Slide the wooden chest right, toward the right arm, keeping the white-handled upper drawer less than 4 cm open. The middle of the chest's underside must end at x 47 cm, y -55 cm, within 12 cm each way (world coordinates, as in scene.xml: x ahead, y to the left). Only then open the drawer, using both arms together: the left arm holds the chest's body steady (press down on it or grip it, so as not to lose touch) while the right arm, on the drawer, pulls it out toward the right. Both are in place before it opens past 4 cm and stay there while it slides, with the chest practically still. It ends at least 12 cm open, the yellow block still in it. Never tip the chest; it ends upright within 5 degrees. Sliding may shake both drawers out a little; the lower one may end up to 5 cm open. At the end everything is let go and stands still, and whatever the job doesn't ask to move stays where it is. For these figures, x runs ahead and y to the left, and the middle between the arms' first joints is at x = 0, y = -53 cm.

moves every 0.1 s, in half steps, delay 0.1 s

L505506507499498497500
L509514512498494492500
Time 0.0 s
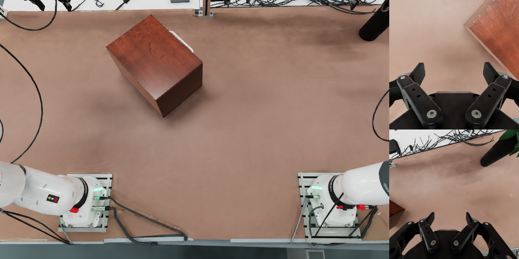C574 R644670401496600498597503477089e638603283 L384656399501600502600499490088e376602279

L522534534497488482487
L534550552495480469487
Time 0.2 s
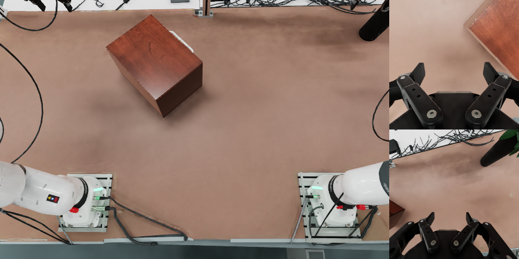C574 R644670401496600498597503477089e638603283 L385657399502600502600498491088e376602280

L550574582493468457470
L557590605492462447482
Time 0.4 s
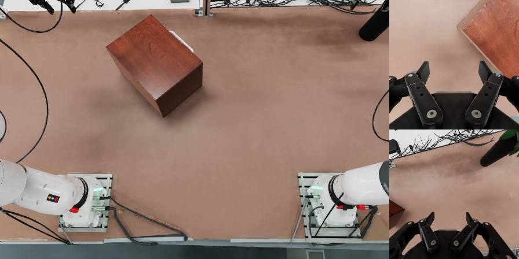C574 R644670401496600498597503477089e638603283 L389663402514599500599486497075e377603284

L565602623488456440465
L570608635488454437478
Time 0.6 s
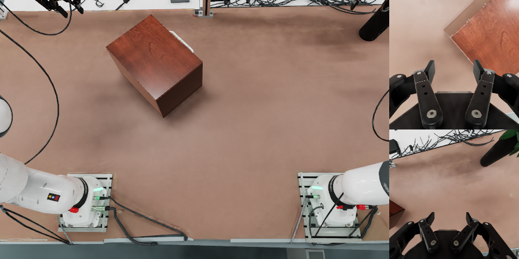C574 R644670401496600498597503477089e638603283 L394671409529596499595471508059e377606291

L572608639486452436464
L576606641486452436478
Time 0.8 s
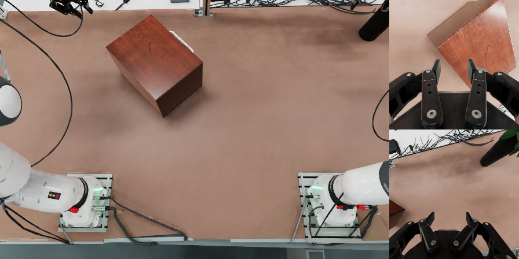C574 R644670401496600498597503477089e638603283 L400681418545589500587456520040e377611299

L575606634488454437467
L573606625490458437481
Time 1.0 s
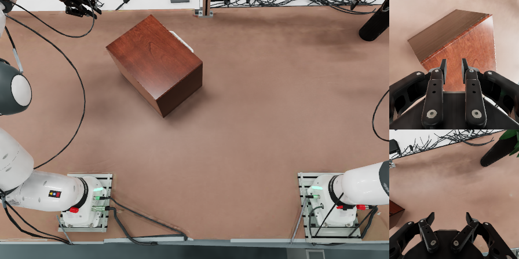C574 R644670401496600498597503477089e638603283 L405691428559580504576443532023e376617307

L562614601499466442478
L551624576506474446491
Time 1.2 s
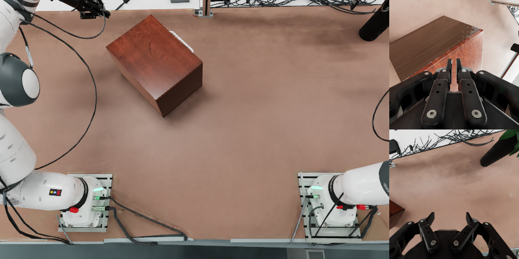C574 R644670401496600498597503477089e638603283 L410698433568573507565435539008e376621313

L536636542518486453493
L526648515525492457500
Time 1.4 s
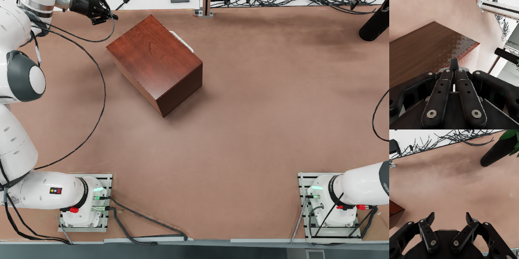C574 R644670401496600498597503477089e638603283 L414712439578561513551425542001e374628319

L518650497530496460500
L516646488533496463500
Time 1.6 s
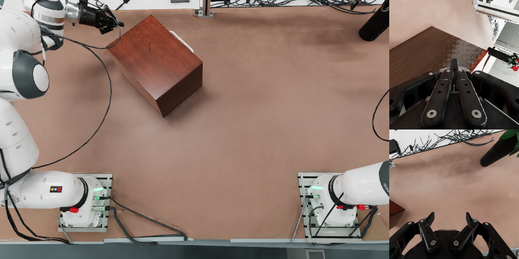C574 R644670401496600498597503477089e638603283 L416725439584551517543418537001e372633323

L513628489530496469500
L513612494527496474500
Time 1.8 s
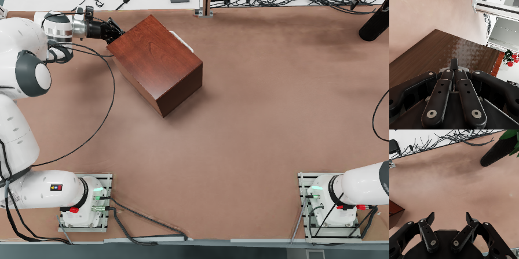C574 R644670401496600498597503477089e638603283 L417735437587545520537413533001e371637326

L513586498521496480500
L513564501517496482500
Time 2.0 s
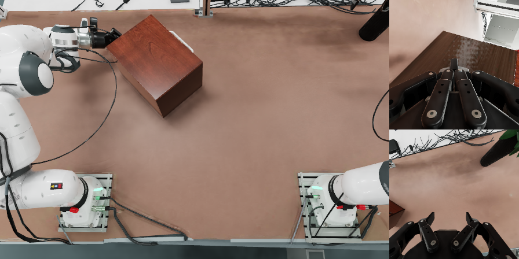C574 R644670401496600498597503477089e638603283 L418747435590538523531409528001e368644329

L513536505512498486500
L511516509509498492500
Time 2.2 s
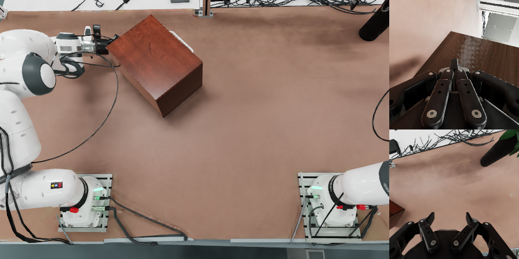C574 R644670401496600498597503477089e638603283 L419753433591535524529408526001e368647331

L507496516508498493500
L503486518508498493500
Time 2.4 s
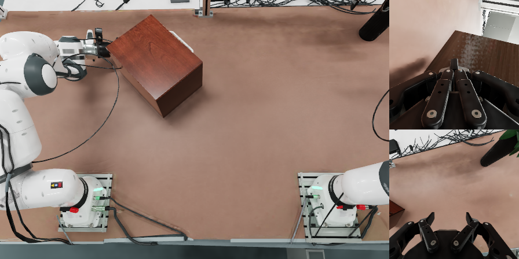C574 R644670401496600498597503477089e638603283 L420755433591534524528408526001e367648331

L502484520508498493500
L502484517507498495500
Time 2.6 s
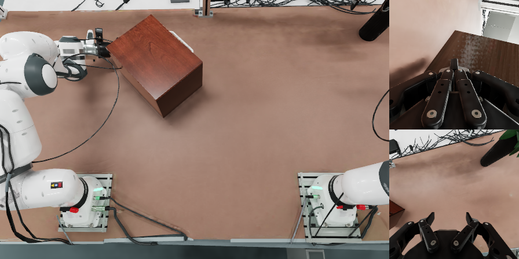C574 R644670401496600498597503477089e638603283 L420754433591534524528408525001e367648331

L502486517507498495500
L502486517507498495500
L503486515507498495500
L501488514507498495500
L501488514506498494500
L501488514506498494500
L501488514506498494500
L501488514506498494500
L501488514506498494500
L502488513506498494500
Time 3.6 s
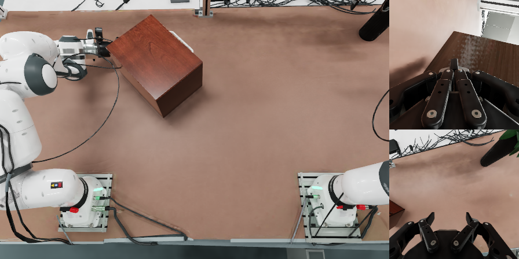C574 R644670401496600498597503477089e638603283 L420754434591533525528407524001e367648331

L501492510505498496500
L500498507
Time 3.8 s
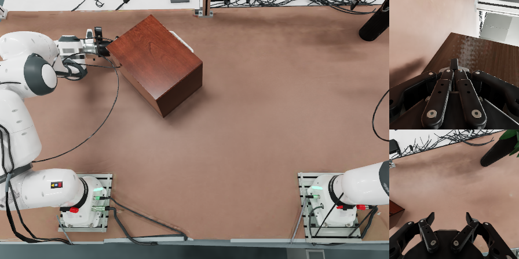C574 R644670401496600498597503477089e638603283 L420753435591532525526406523001e367649331

L501500503
hold
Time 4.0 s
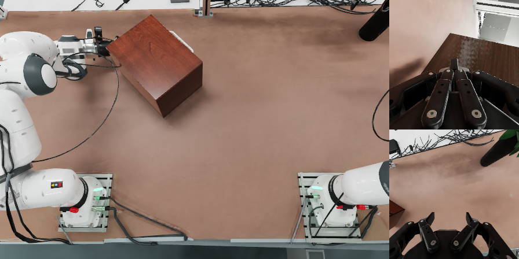C574 R644670401496600498597503477089e638603283 L420753435591532526526406523001e367649331

hold
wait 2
L504500498
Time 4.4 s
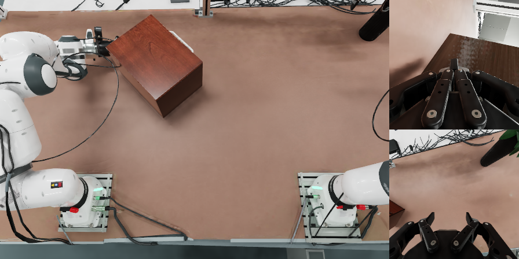C574 R644670401496600498597503477089e638603283 L420753435591532526526406523001e367649331

L504500493
L506500490
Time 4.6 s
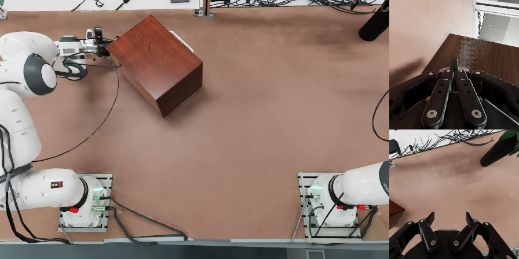C574 R644670401496600498597503477089e638603283 L420753435591531526526406523001e367649331

L508500486
L509500484
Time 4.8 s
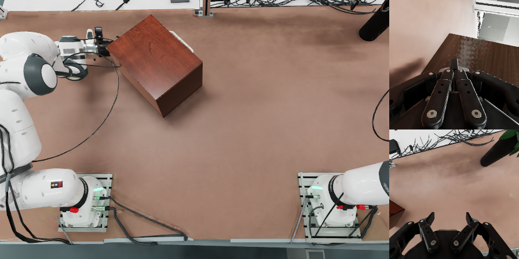C574 R644670401496600498597503477089e638603283 L421753435591531526525406522001e367649331

L508500482
L509502477
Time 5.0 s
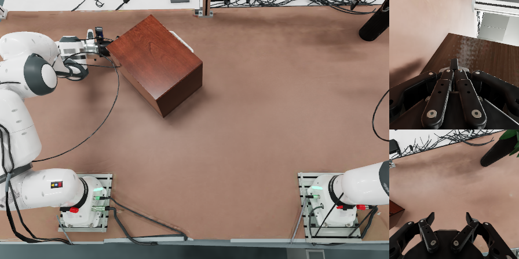C574 R644670401496600498597503477089e638603283 L421753435592531526525406522001e367649331

L509502477
L510500475
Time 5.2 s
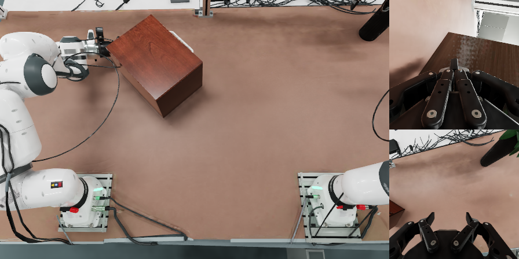C574 R644670401496600498597503477089e638603283 L422753434592530526525406522001e367649331

L510498475
L512492475
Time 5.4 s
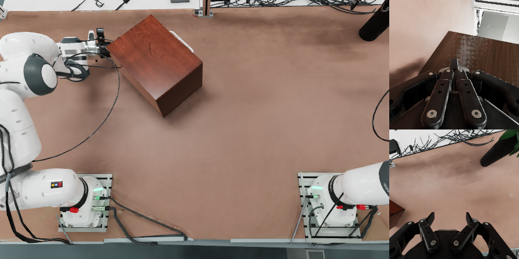C574 R644670401496600498597503477089e638603283 L422753434592530526524406522001e367649331

L517484475
L521478471
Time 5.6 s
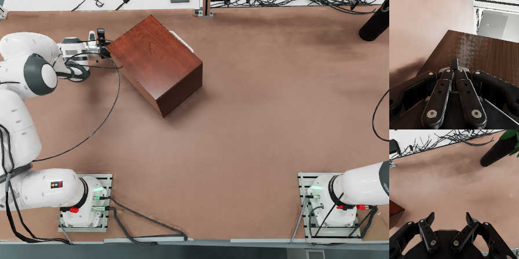C574 R644670401496600498597503477089e638603283 L424753433592529526524405522001e367649331

L526474467
L527474465499498506500
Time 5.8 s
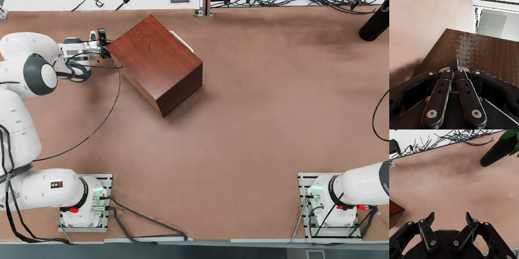C574 R644670401496600498597503477089e638603283 L425752433592529526523405522001e367649331

L533472459499500506500
L538472455497500505500
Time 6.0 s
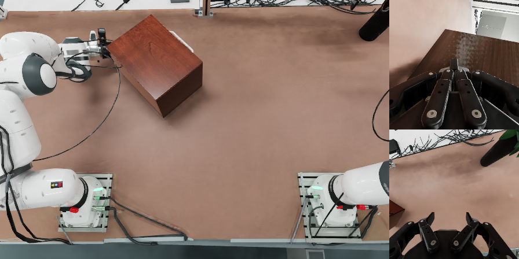C574 R644670401496600498597503477089e638603283 L425752433592529528524405522001e368647331

L544470452
L547470446496504502500
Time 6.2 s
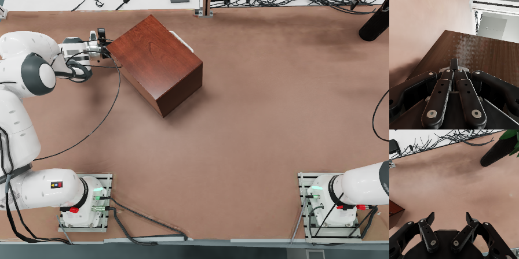C574 R644670401496600498597503477089e638603283 L425751433591530529524406522001e368646330

L551472444496506502500
L556470440497508501500
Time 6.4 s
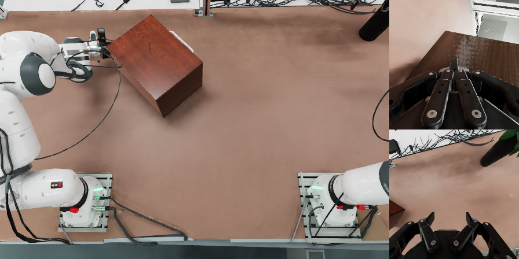C574 R644670401496600498597503477089e638603283 L425751433590531530525406523001e368645330

L562468437497510501500
L568466435497512498500
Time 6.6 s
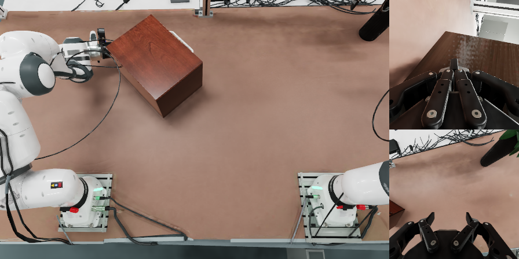C574 R644670401496600498597503477089e638603283 L425751433590531531525406523001e369644330

L572464431497514498500
L578460429497514498500
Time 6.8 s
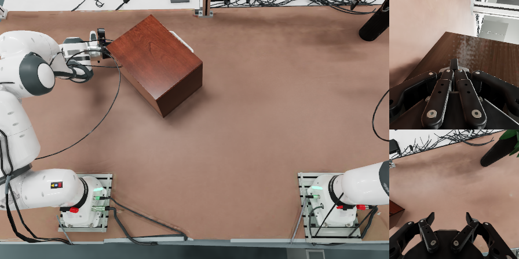C574 R644670401496600498597503477089e638603283 L425751433589532531526406523001e369644329

L584458426497516498500
L591456423497516498500
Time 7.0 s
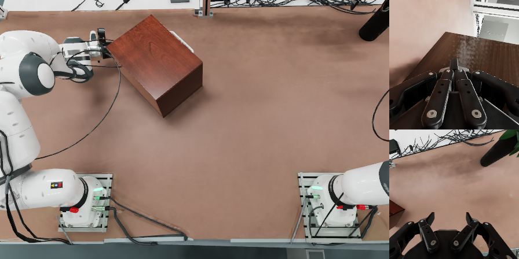C574 R644670401496600498597503477089e638603283 L425751433589532531526406523001e369644329

L594454421495518497500
L596454417496518495500
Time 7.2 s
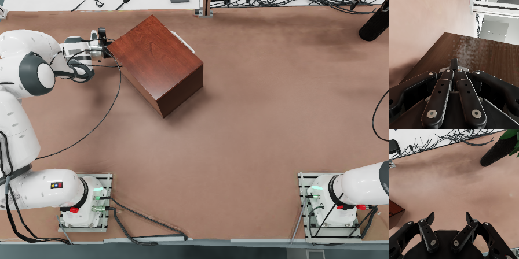C574 R644670401496600498597503477089e638603283 L427750433589532531526406522001e370643329

L596454414496520495500
L594454413495520497500
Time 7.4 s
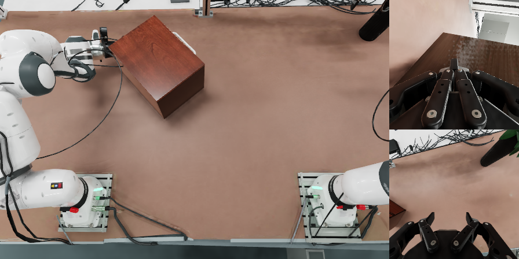C574 R644670401496600498597503477089e638603283 L430749433590532531526406522001e371642329

L591456411495520497500
L591456411495520497500
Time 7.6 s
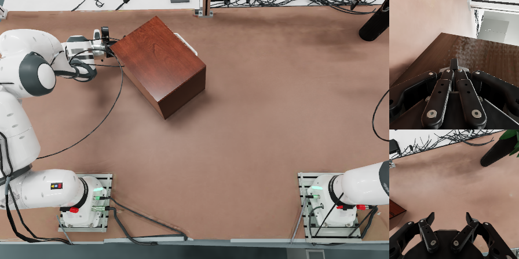C574 R644670401496600498597503477089e638603283 L431748432590532530526406521001e371642328

L590456409495520497500
L590454409495520497500
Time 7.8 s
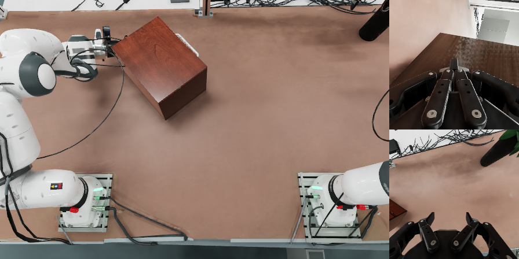C574 R644670401496600498597503477089e638603283 L433747432590532529527406521001e372641328

L590454409495520497500
L588454408493520496500
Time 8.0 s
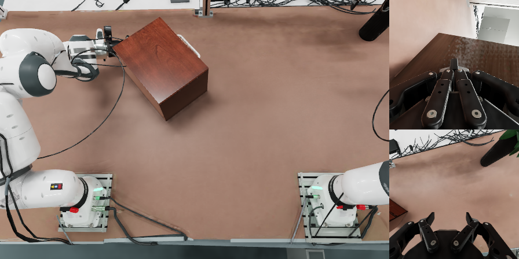C574 R644670401496600498597503477089e638603283 L435747431590532529527406521001e373641328

L589456406493522496500
L587456405493522496500
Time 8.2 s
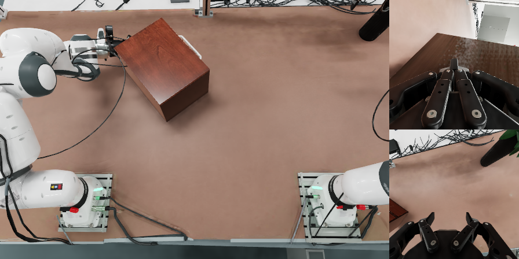C574 R644670401496600498597503477089e638603283 L437745430591532528527406520001e373640327

L587456405492522498500
L587456402492522498500
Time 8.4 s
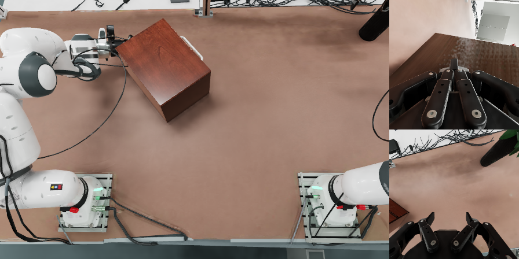C574 R644670401496600498597503477089e638603283 L439744430591531527527406520001e374639327

L587458402492522498500
L587458402492522498500
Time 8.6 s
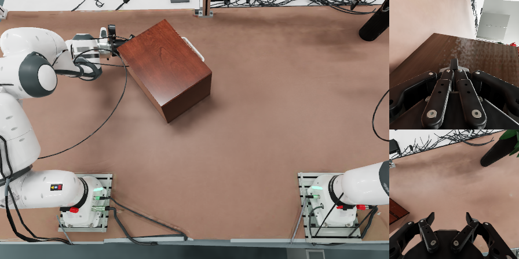C574 R644670401496600498597503477089e638603283 L441744429591531527527406519001e374639327

L585458401492522498500
L585458401491522499500
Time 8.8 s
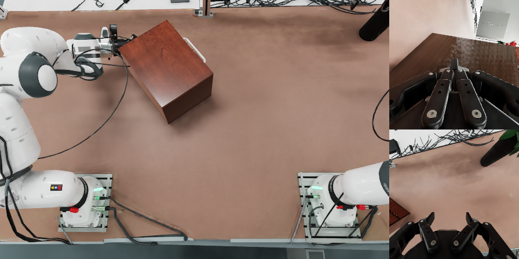C574 R644670401496600498597503477089e638603283 L443742428592531526527405519001e375638326

L584458399491522499500
L584460399491522499500
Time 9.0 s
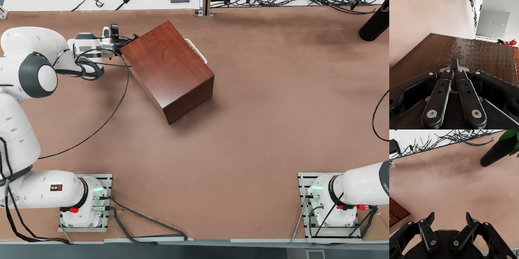C574 R644670401496600498597503477089e638603283 L445741428592531525527405518001e376637326

L582460398489522498500
L582460398489524498500
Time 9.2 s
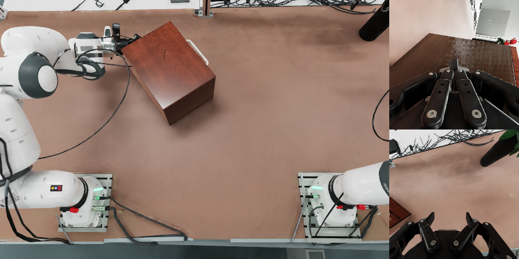C574 R644670401496600498597503477089e638603283 L447740427592531524527405517001e377637325

L581460397489524498500
L581462397488524500500
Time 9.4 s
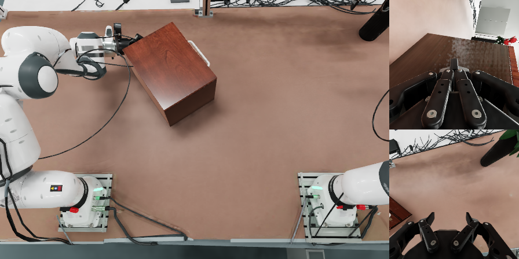C574 R644670401496600498597503477089e638603283 L449739426592530523527405517001e377636325

L582462395488524500500
L581462392488524500500
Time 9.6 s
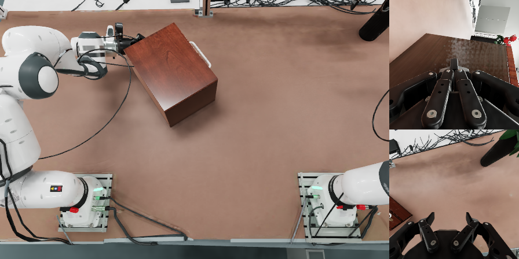C574 R644670401496600498597503477089e638603283 L451738426593530522527405516001e378636325

L581462392488524500500
L579464391487524502500
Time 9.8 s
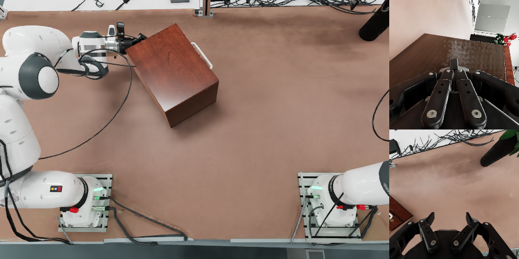C574 R644670401496600498597503477089e638603283 L453737425593530522527405516001e378635324

L579464391487524502500
L558478404487524502500
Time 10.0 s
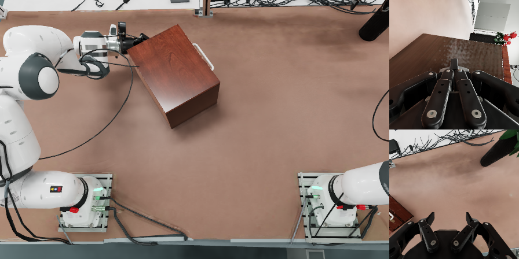C574 R644670401496600498597503477089e638603283 L455736424593530521527405516001e379635324

L537492415487522502500
L500500500500500500500
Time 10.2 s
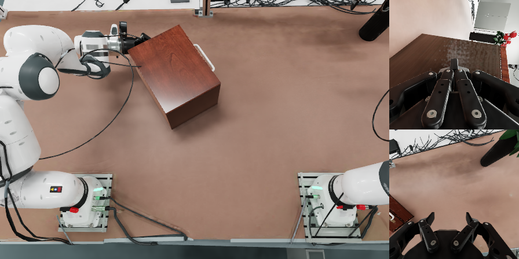C574 R644670401496600498597503477089e638603283 L456736424593530521527405516001e379635324

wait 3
L517490487495514501500
L533478475487530502500
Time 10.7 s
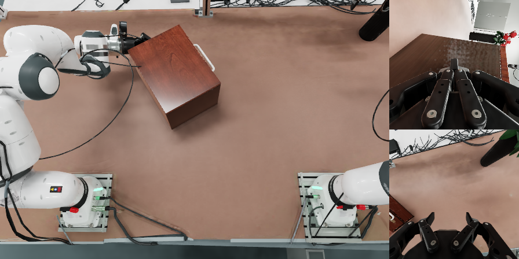C574 R644670401496600498597503477089e638603283 L456736424593529520526405515001e379635324

L537478468486528504500
L540480463488524505500
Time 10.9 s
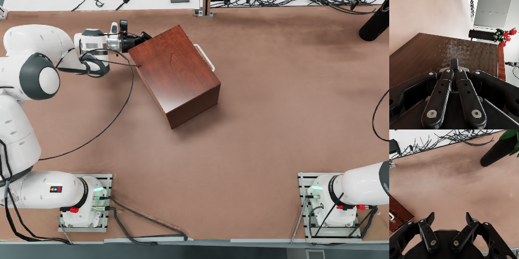C574 R644670401496600498597503477089e638603283 L456734424594529517527405515001e379636325

L541486457491518504500
L541488450491516504500
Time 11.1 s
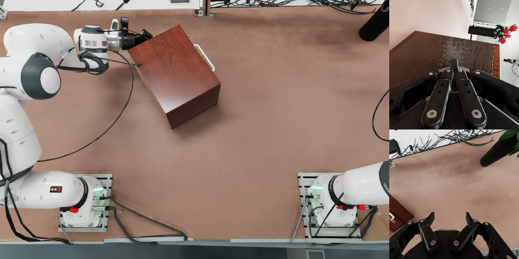C574 R644670401496600498597503477089e638603283 L457733425595529514527405515001e379636325

L543490446491514504500
L545490443491514504500
L552490438491516504500
L557488434491516504500
L562486432491518504500
L567484428491518504500
L574480425491520504500
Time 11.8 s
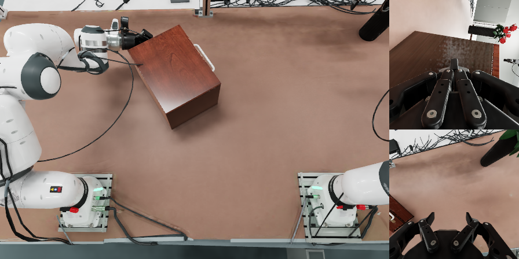C574 R644670401496600498597503477089e638603283 L458732425595529514527405515001e379636325

L577478422491522504500
L580478417491522504500
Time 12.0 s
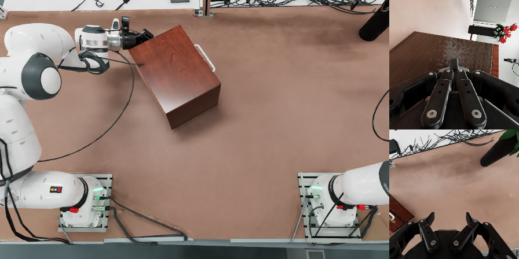C574 R644670401496600498597503477089e638603283 L459732425595529514527405514001e380636325

L580476414489524503500
L579476412488524505500
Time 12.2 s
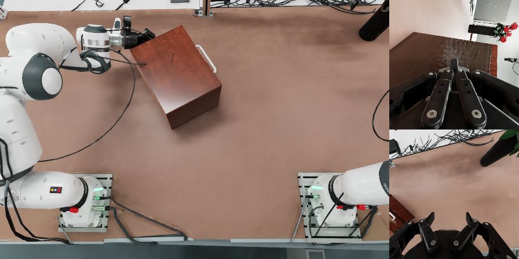C574 R644670401496600498597503477089e638603283 L461731425595529513528405514001e381636325

L576474408489526503500
L575474407489526503500
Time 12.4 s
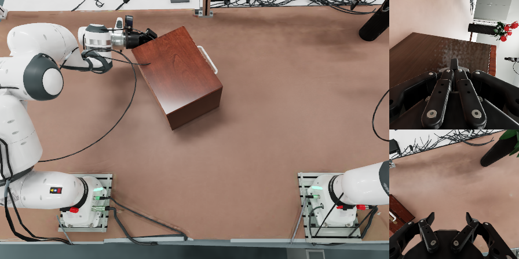C574 R644670401496600498597503477089e638603283 L464731424595529512528405514001e382636325

L573474406489526503500
L571474405488526505500
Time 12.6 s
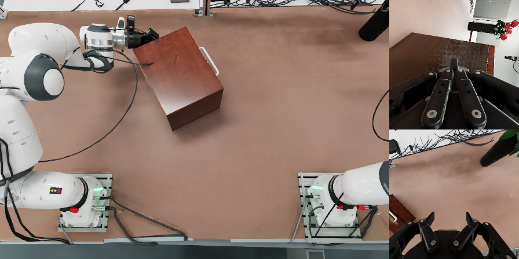C574 R644670401496600498597503477089e638603283 L466730423595529511527405513001e382636325

L569474404490528506500
L570472402490528506500
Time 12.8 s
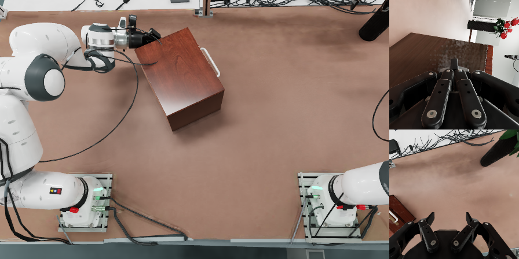C574 R644670401496600498597503477089e638603283 L467730423595529510528405513001e383636324

L570472399490528506500
R490504497501498503500 L570470399488528505500
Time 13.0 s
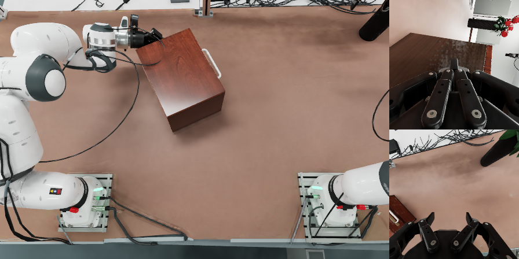C574 R644670401496600498597503477089e638603283 L469729422595529509528405512001e383636324

R481508493500498504500 L568470398488528505500
R452518486500494512494 L565472399488528505500
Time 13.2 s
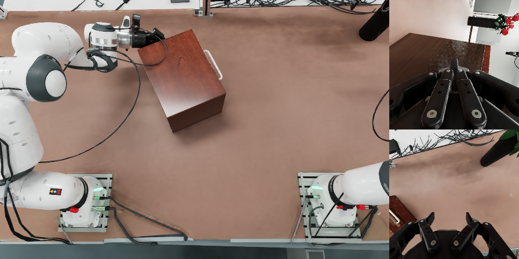C574 R644670401496600498597503477089e638603283 L472728421595529507528405512001e384636324

R424528479500490521494 L564470398488528505500
R391540469501484531488 L564470398490528506500
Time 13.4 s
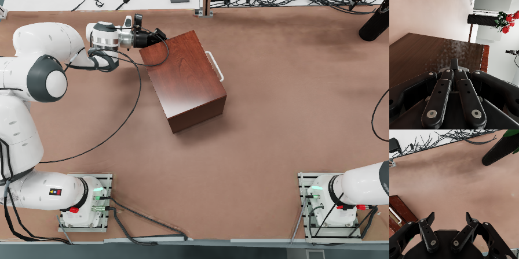C574 R639672400493600497597507479083e637603283 L474728420595529506528405512001e385636324

R369546459504480537493 L562470397490528506500
R354550448505476540486 L562470397488528505500
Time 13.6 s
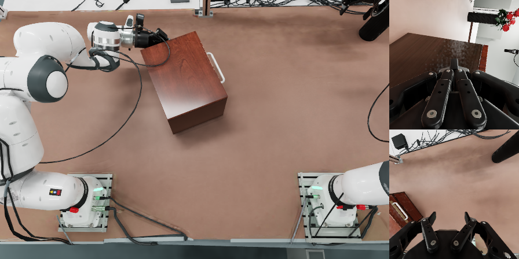C574 R633675399486599496597513482080e637603283 L475727419596529505529405511001e385636324

R348550440505476542492 L562470397488528505500
R344548435505476542485 L560470396488528505500
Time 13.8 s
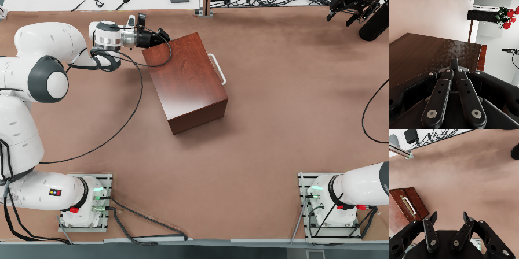C574 R618681396473596495596526489069e636603281 L477726418596529503529405511001e386635324

R345548433505478542493 L560468396490528506500
R346550434505478542486 L558468395490530506500
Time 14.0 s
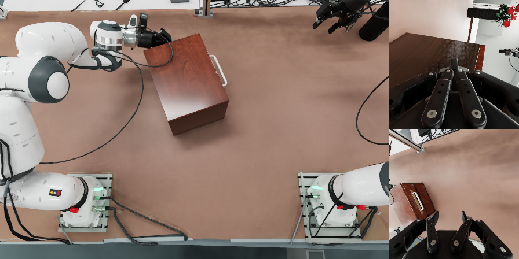C574 R609684393465594493594534494065e636602280 L479726417596529502529405510001e387635323

R349550438505478542493 L559468393490530506500
R351550439505478542486 L558468395488530505500
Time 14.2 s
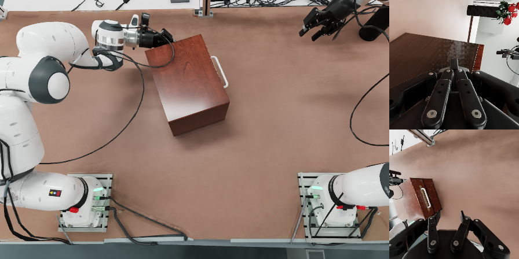C574 R594690388453588490588547501054e634602279 L481725416596529500529405509001e387635323

R351550442505478542492 L557468394488528505500
R351552446506480541487 L554470395488528505500
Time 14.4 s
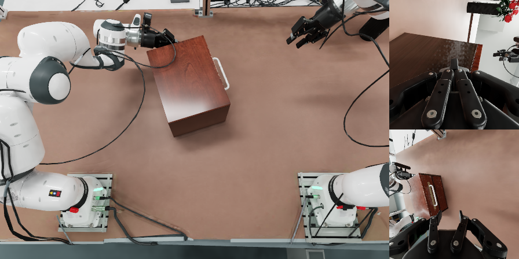C574 R582694384444582487582557506047e633602279 L483724414596529498529405509001e388635323

R352558452505480540493 L552470394489528507500
R357570459504484533490 L552470394489528507500
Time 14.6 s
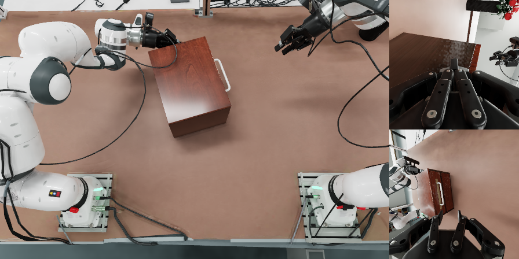C574 R571697379436576485575565511040e632602280 L485723413596529497529405509001e389635323

R363580465503486527500 L553470392489530507500
R380582472503492518500 L553470392489530507500
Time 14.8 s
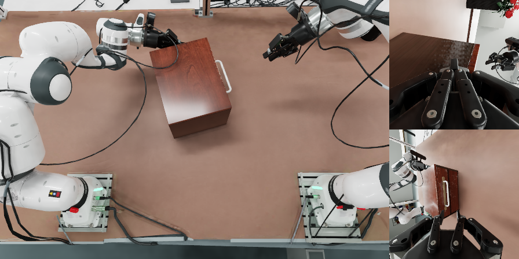C574 R560703376431571482569571514037e630603283 L487722412596529495529405508001e389635323

R393580477502494513500 L551470391489530507500
R415568483502498508500 L550470393490528506500
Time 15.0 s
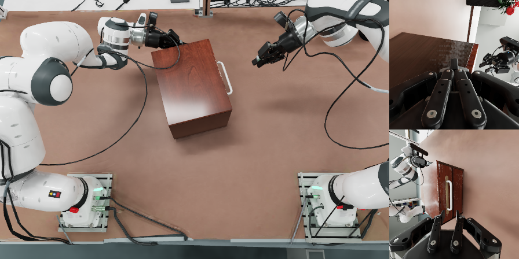C574 R552709374430568481567573515037e628605286 L489722411595529493530405507001e390635322

R432556490503500506500 L549470392490528506500
R452538495 L533484408489526507500
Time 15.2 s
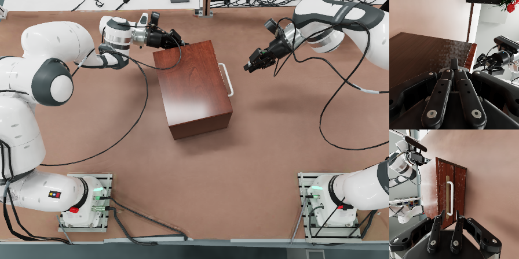C574 R546714372429568480566574516037e626606289 L491721410595529492530405507001e390635322

R466524499 L519496423489526507500
R479510500 L506508439489524507500
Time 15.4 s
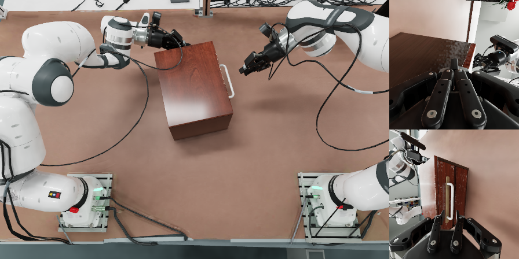C574 R544717372429567480566574516037e625607290 L491720409595529491530405506001e391635322

R487502502 L498518448487522506500
R491500504 L498518448488522505500
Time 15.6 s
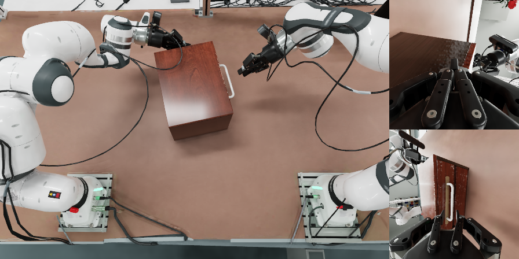C574 R543718372429567480565574516037e624607291 L491720409595529490530405506001e391636323

R491500504 L498518448489520507500
R491500504 L498518448491518508500
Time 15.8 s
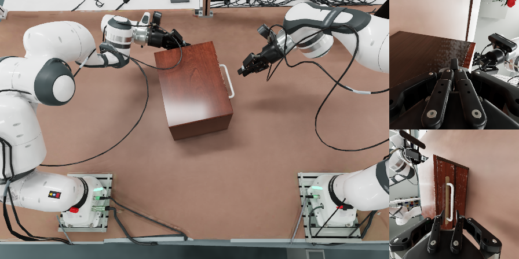C574 R543718372429567480565574516037e624607291 L491720409595528488528404507001e391637323

R491500504 L498518448491516511500
R491500504 L498518448491516511500
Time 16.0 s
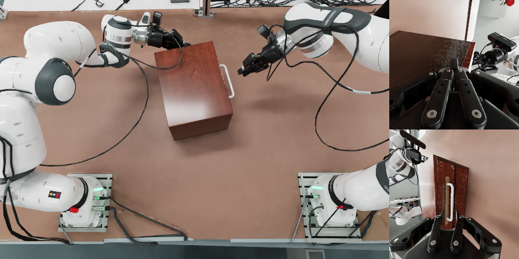C574 R543717372428567480565574516037e624607291 L491720409595527488528404507001e391637324

R493500500 L498518448491516511500
R494502499 L498518448491516511500
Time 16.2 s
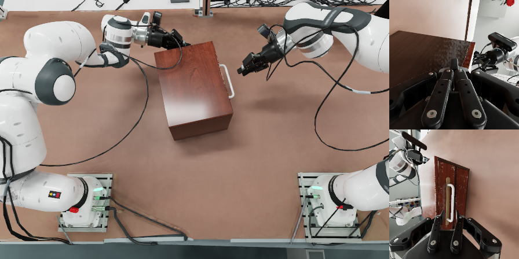C574 R542717372428567481565575516037e624607291 L491720409595527488528404507001e391637324

R497504498 L498518448491516511500
R498504496 L498518448491516511500
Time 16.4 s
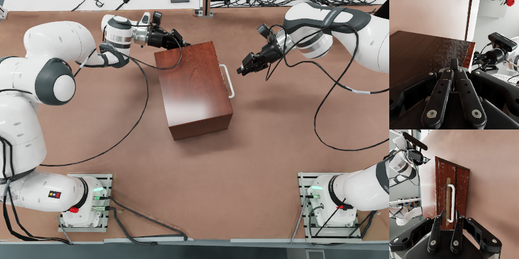C574 R542717372428567481565575516037e624608291 L491720409595527488528404507001e390637324

R499502497 L498518448491516511500
L498518448491516511500
L498518448491516511500
L498518448491516511500
R500500500 L500500500500500500500
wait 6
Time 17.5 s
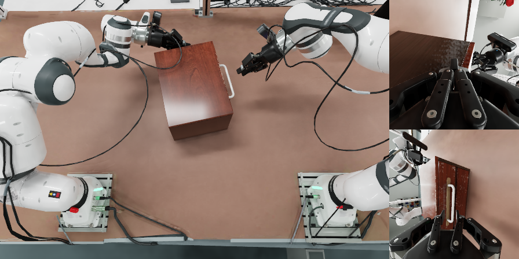C574 R542717372428567482565575516037e624608291 L491720409596527488528404507001e390637324

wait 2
R496506500 L498496508
R494512499500502500500 L497488517
R482528499500506500500 L494474522506502522500
R473542498498508499500 L494462522509504540500
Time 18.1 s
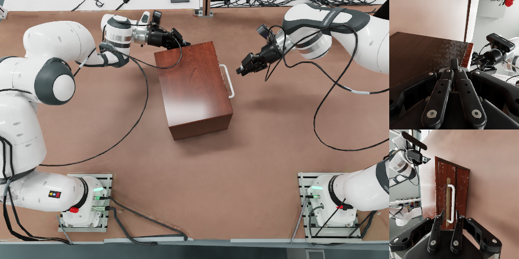C574 R541718372427566483565575516037e624608291 L491719411596527489528404505001e390637324

R462552494498508499500 L492452514515506566500
R456556493498506499500 L494438503518506584500
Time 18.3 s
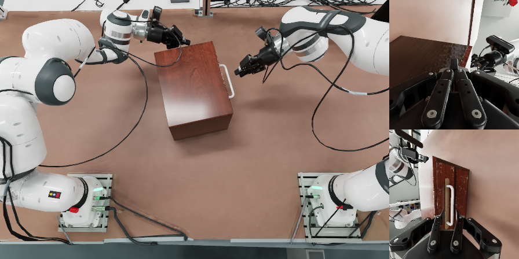C574 R539722372427567485565575514037e623609292 L491717413591538487539408501001e392635322

R457550494 L494432487520504585500
R461542496 L492432474520502581500
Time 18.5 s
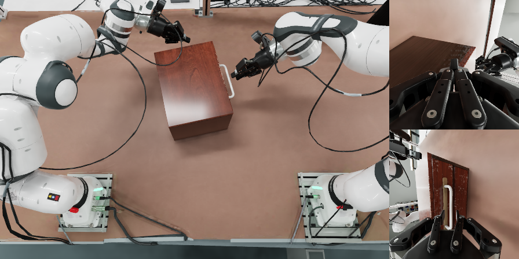C574 R535726371427567485566574513037e621610294 L491713413581558487558418495001e396631317

R472528500 L486456441515498557500
R478516506 L478478414509496536500
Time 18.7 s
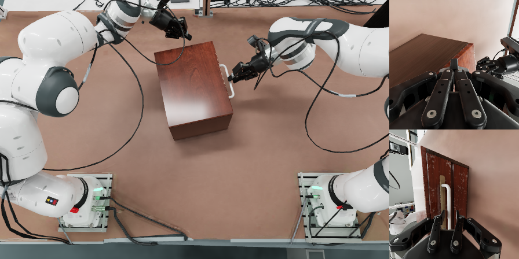C574 R533730369427567485566574512037e620611295 L493707410570571489570429490001e399626312

R485504510 L468504400504494521500
R489496515 L455518393500494516500
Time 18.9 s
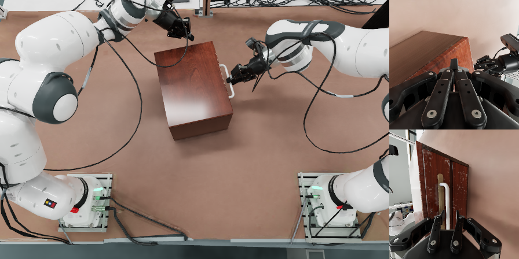C574 R532731369428567485566574512037e619611296 L495707404568573490572432489001e400622307

R489494515 L454520416499494513500
R489494515 L461518440501496510500
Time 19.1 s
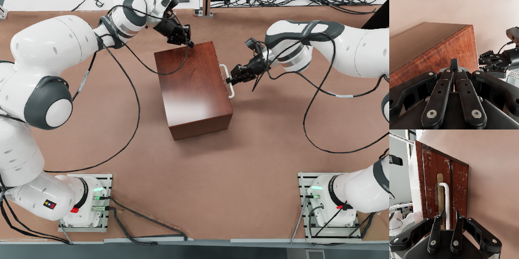C574 R532731369428567485566574512037e619611296 L493709398566575490574434490001e400619304

R490494513 L468514463503496506500
R490494513 L475510476504498505500
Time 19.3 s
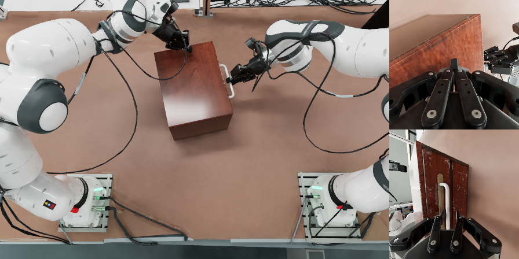C574 R532731369428567485566574512037e619611296 L492711395565576490575435491001e399618302

R490494513 L480508484
R490494513 L483504486
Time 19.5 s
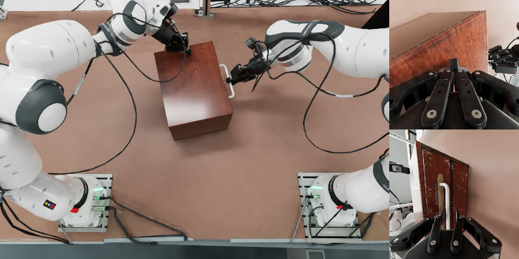C574 R532731369428567485566574512037e619611296 L491713394564576490575435490001e399617302

R490494513502500501464 L485502489
R491496511502500501464 L487504490
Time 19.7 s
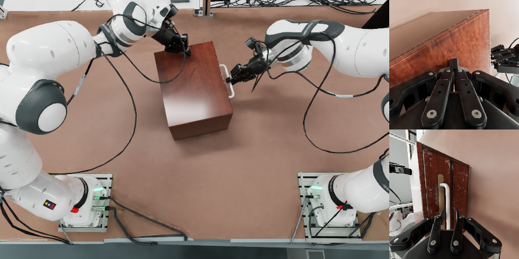C574 R532730370427567485566574513035e619611296 L491714394564576490576435490001e399617302

R493500508500500500466 L487506490
R497502505500500500482 L487510490
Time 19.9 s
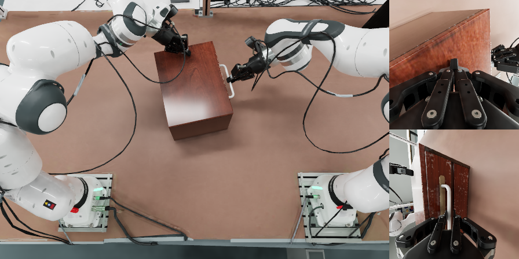C574 R531729370427567486566574513010e619611296 L491714394564576490576435490001e399617302

R501506505500500500491 L487518490
R501506505500500500490 L487526490
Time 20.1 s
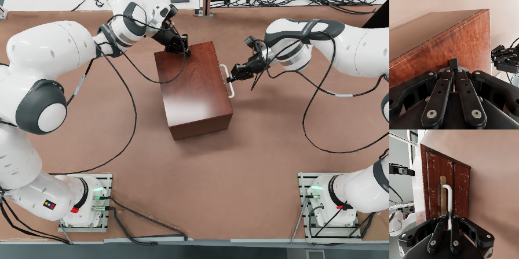C574 R531729370427567486565574513011e619611296 L491714394564576490575435490001e399617302

R506506506498500499490 L487526490
R512506507 L487526490
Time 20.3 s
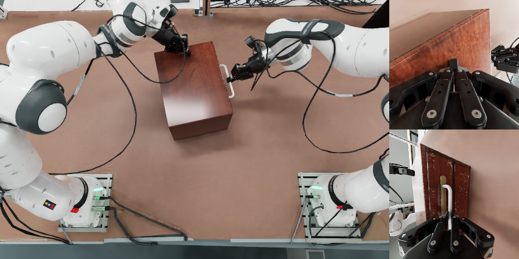C574 R531729370427567486565574513011e619611296 L491714394564576490575435489001e399617302

R529508510 L487526490
R545508514 L487526490
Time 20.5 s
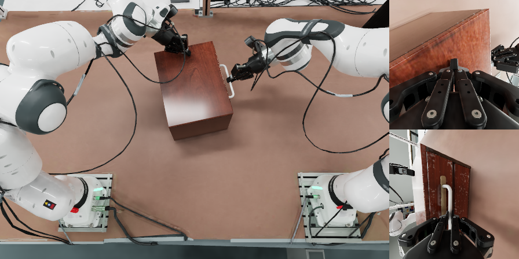C574 R531729370427567486565574513011e619611296 L491714394564576490575435489001e399617302

R572510519 L487526490
R599510525 L487526490
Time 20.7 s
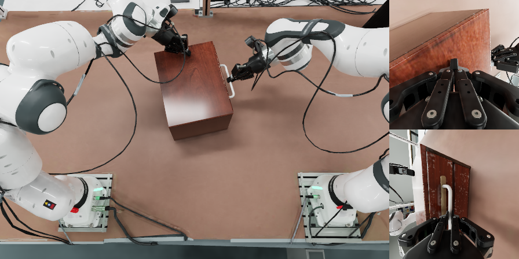C574 R532729370427566485565575513011e620611296 L491714394564576490575435489001e399617302

R620510528 L487526490
R633512530 L487526490
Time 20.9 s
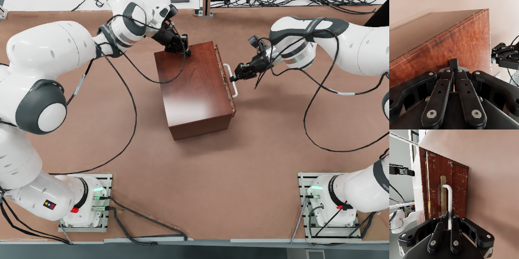C574 R538730371426565484564576513011e621611297 L491714394565576490575435489001e399617302

R639512532501502494490 L487526490
R639512532502504492490 L487526490
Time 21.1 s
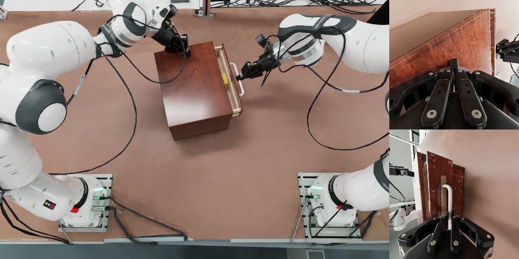C574 R545730373425564483563577513011e624611297 L491714394565576490575435489001e399617302

R634512532502504492490 L487526490
R628512530502504492490 L487526490
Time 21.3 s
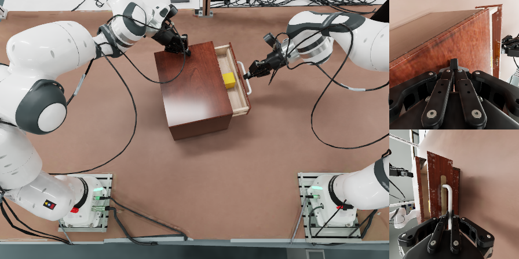C574 R553730374425564483563577513011e626611297 L491714394565576490575435489001e399617302

R617510529502504492490 L487526490
R607510527502504492490 L487526490
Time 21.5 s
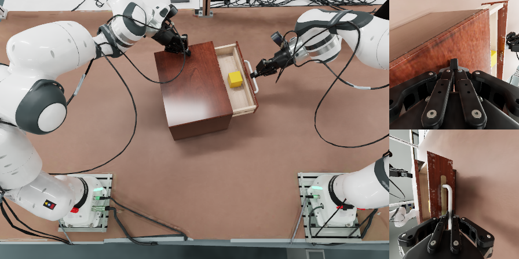C574 R560730376425564483563577513011e628611297 L491714394565576490575435489001e399617302

R593510524502504492490 L487526490
R580510521502504492490 L487526490
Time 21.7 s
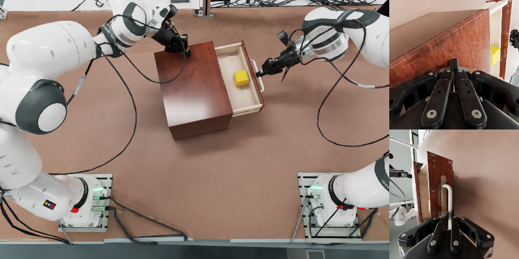C574 R565731377425564483563577513011e629611298 L491714394565576490575435489001e399617302

R565508519502504492490 L487526490
R554508515502502492490 L487526490
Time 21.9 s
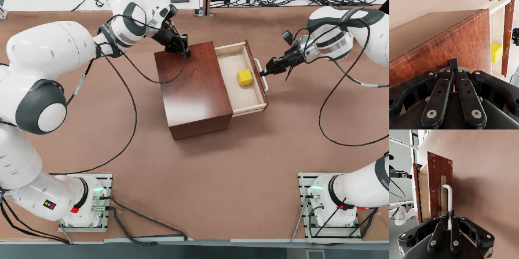C574 R569731378425564484563577513011e630611298 L491714394565576490575435489001e399617302

R543508513502502492490 L487526490
R537508512502502492490 L487526490
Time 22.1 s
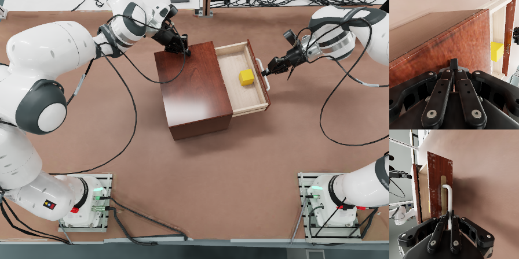C574 R570731378425564484563577513011e630611298 L491714394565576490575435489001e399617302

R535508511502502492523 L487526490
R535508511502502492523 L487526490
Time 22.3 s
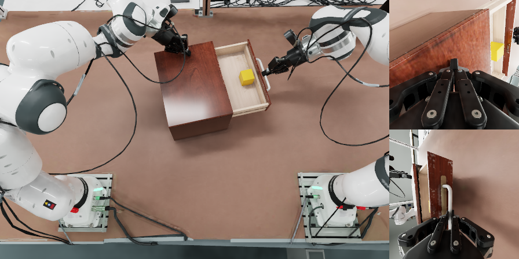C574 R570731378425564484563577513011e631611298 L491714394565576490575435489001e399617302

R535508511502502492523 L487526490
R529504503501500494512 L487526490
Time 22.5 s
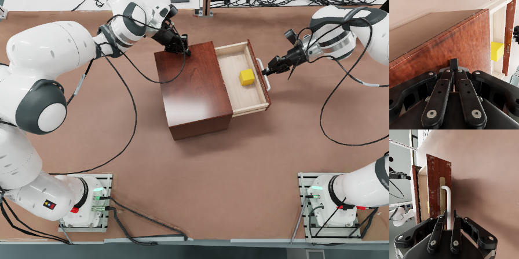C574 R571731379426565486564576513028e631611298 L491714394565576490575435489001e399617302

R523502497 L487526490
R517500494 L487526490
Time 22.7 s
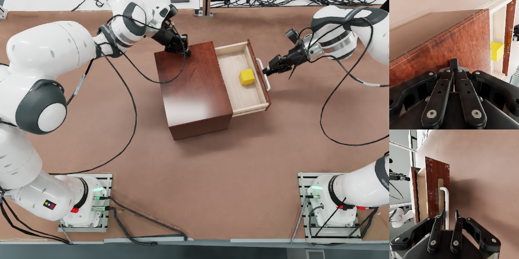C574 R573732380426566487565575512033e631611298 L491714394565576490575435489001e399617302

R514500492 L487526490
R512500491 L487526490
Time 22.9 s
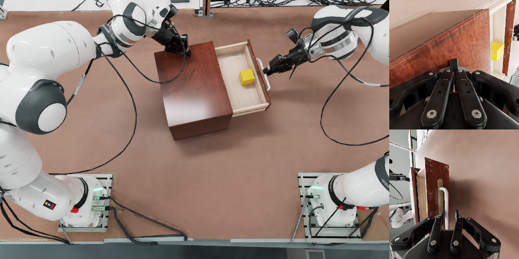C574 R573732380426566487565575512033e631611298 L491714394565576490575435489001e399617302

R511500493 L487526490
R511500493 L487526490
R511500493 L487526490
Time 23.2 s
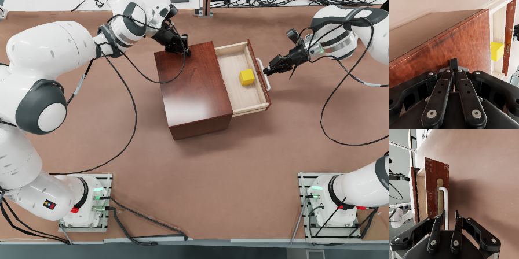C574 R573732380426566487565575513034e631611298 L491714394565576490575435489001e399617302

R517494494 L487516490
R524488495 L487506490
R540468498497498498507 L487478490501496503514
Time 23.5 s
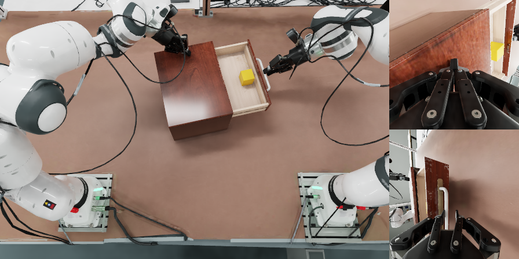C574 R573732380426566487565575513034e631611298 L491714394565576490575435489001e399617302

R555450502497498498507 L487448490501496503511
R561424503496500500531 L487414490501496503540
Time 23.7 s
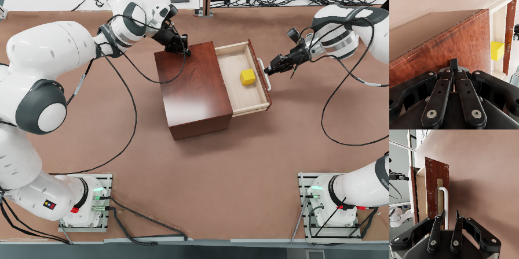C574 R576731381427567486566574514041e632610298 L491712394565576490575435489012e399617301

R557402498496500500525 L484390491500496504537
R543400493496500500540 L481388489499496506540
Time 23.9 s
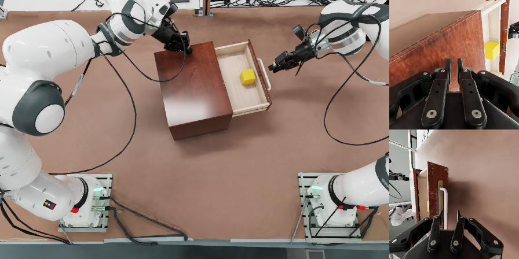C574 R581726383427567487565574515055e633609296 L492706394566575491574433489024e398615300

R530406488494500499528 L478398490498496508540
R519428483494500499522 L475428490498496508540
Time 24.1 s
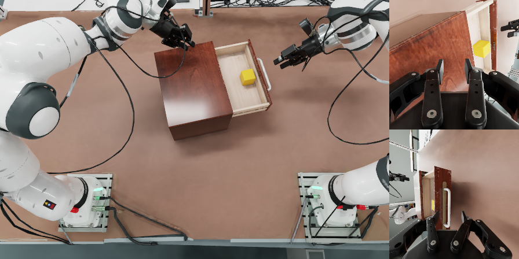C574 R584719384427567487565575515079e634608293 L492698394566574491573433488048e397614298

R514448483492500498509 L476452493498496508540
R510470483492500498506 L476474493497496510528
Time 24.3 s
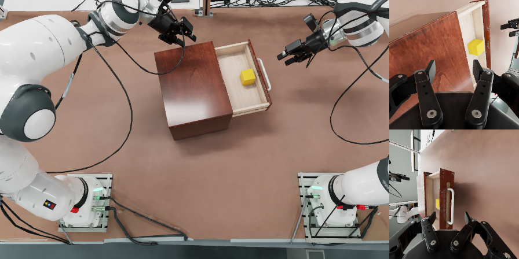C574 R584716384427567487565574515086e635607291 L492694394567574492573433488066e396613297

R507480483492502498500 L478486494497496510516
R507486483492502498500 L478490494497496510500
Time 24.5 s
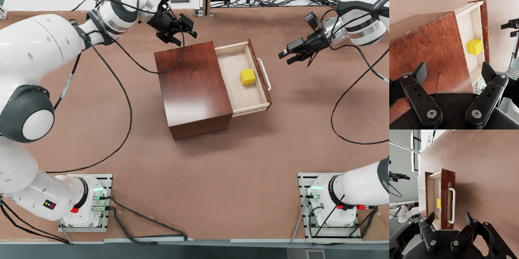C574 R585715383427567487565574515089e635606291 L492693394567574491573433488088e396612296

R507486483492502498500 L478490494497496510500
R507486483492500498500 L478490494497496510500
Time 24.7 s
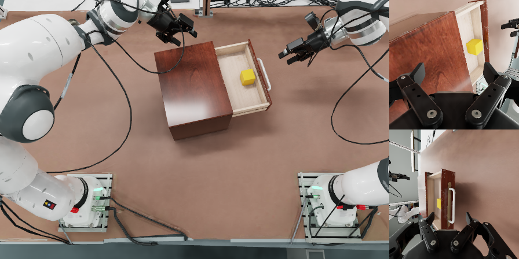C574 R585715383427567487565574515089e635606291 L492693394566574491573433489088e396612296

R507486483492500498500 L477490496497496510500
R506486485494500499500 L477490496498496511500
R506484485494500499500 L477490496498496511500
R506484485494500499500 L479488497498496508500
R506484485494500499500 L480488495498496508500
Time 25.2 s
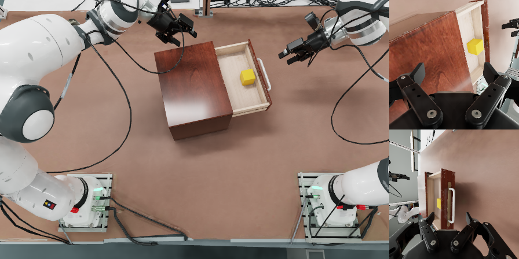C574 R585715383427567487565574515089e635606291 L492693394566574491574433489088e396612296

R506484485494500499500 L480488495498496508500
R506484485494500499500 L480488495498496508500
R505486487494502499500 L480488495498496508500
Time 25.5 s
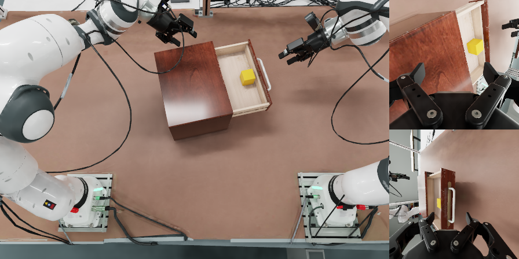C574 R585715383427567486565574515089e635606290 L492693394566574491574433489088e396612296

R503488490 L480488495498496508500
R501492494 L482488494498496508500
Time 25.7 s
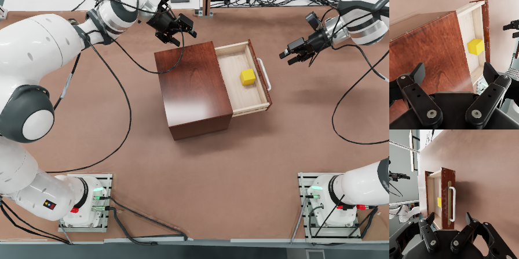C574 R585713382427567486565574513089e635606290 L491693394565575491574434490088e396612296

R501498494 L487490495499498506500
R501500494 L494494494
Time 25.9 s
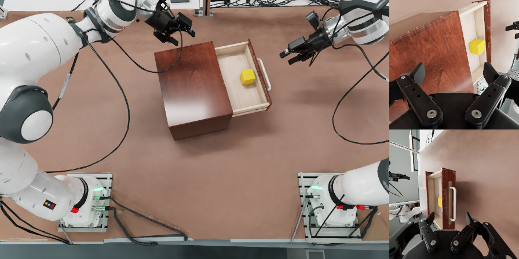C574 R585713382427567486565574513089e635606290 L490692394564576492576435490088e395612295

R501500494 L499500495
R501500494 L499504497
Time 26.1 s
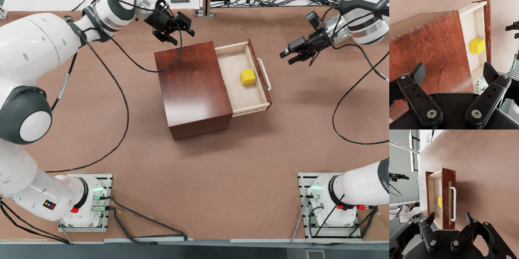C574 R585713382427567486566574513089e635606289 L490691394564576492576435490088e395611295

R501500494 L499504497
R501500494 L499504497
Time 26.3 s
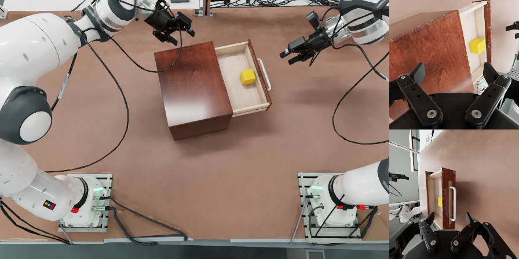C574 R585713382427567486566574513089e635606289 L490691393564576492576436490088e395611295

R500500496
R500500496
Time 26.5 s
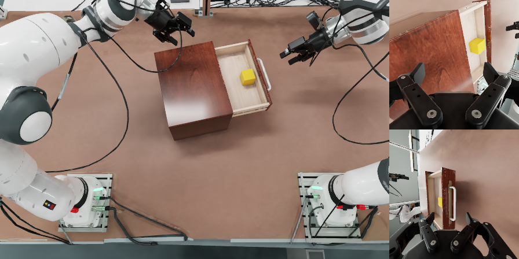C574 R585713382427567486566574513089e635606289 L490692393564577492576436490088e395611295

R500500496
R500500496
R500500496
R500500496
R500500496
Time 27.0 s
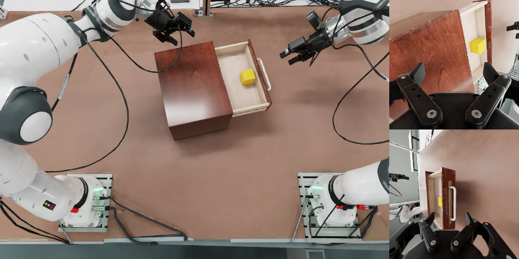C574 R585713382427567486566574513089e635606289 L490692393563577492576436490088e395611295

R500502496
hold
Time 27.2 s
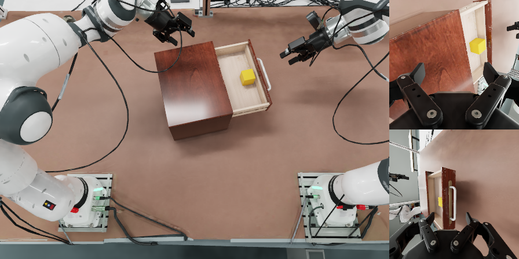C574 R585713382427567486566574513089e635606289 L490692393563577492576436490088e395611295

hold
hold
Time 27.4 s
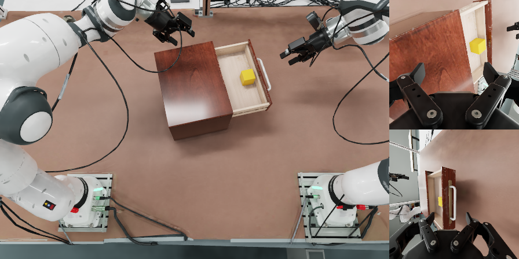C574 R585713381427567485566574513089e635606289 L490692393563577492576436490088e395611295

hold
hold
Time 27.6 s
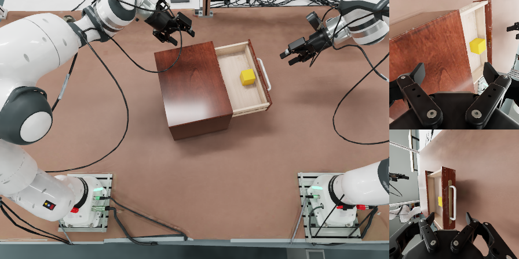C574 R585713381427567485566574512089e635606289 L490692393563577492576436490088e395611295

hold
hold
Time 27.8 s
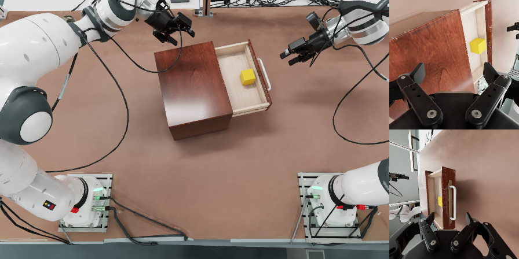C574 R585713381427567485566574512089e635606289 L490692393563577491576436491088e395611295

hold
hold
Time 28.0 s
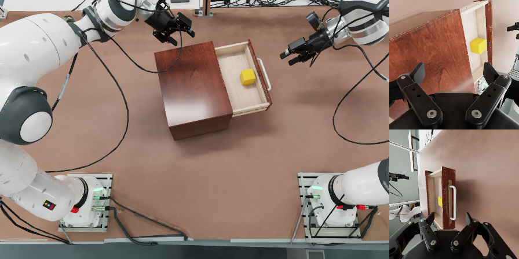C574 R585713381427567485566574512089e635606289 L489692393563577491576436491088e395611295

hold
hold
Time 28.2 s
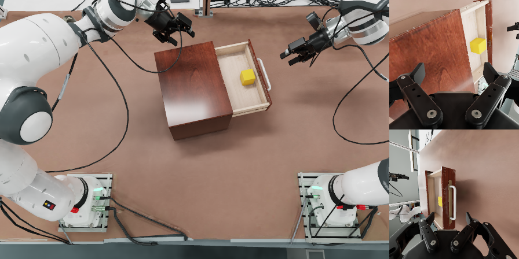C574 R585713381427567485566574512089e635606289 L489692393563577491576436491088e395611295

hold
hold
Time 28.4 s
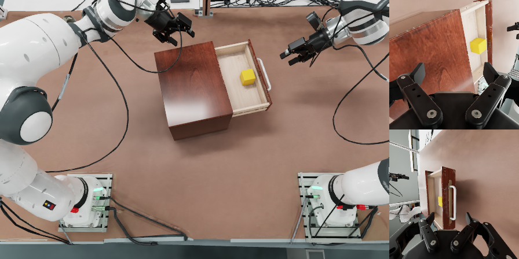C574 R585713381427567485566574512089e635606289 L489692393563577491576436491088e395611295

hold
hold
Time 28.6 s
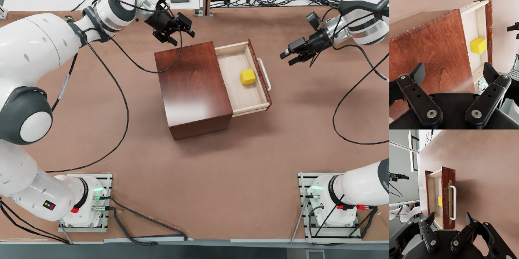C574 R585713381427567485566574512089e635606289 L489692393563577491576436491088e395611295

done
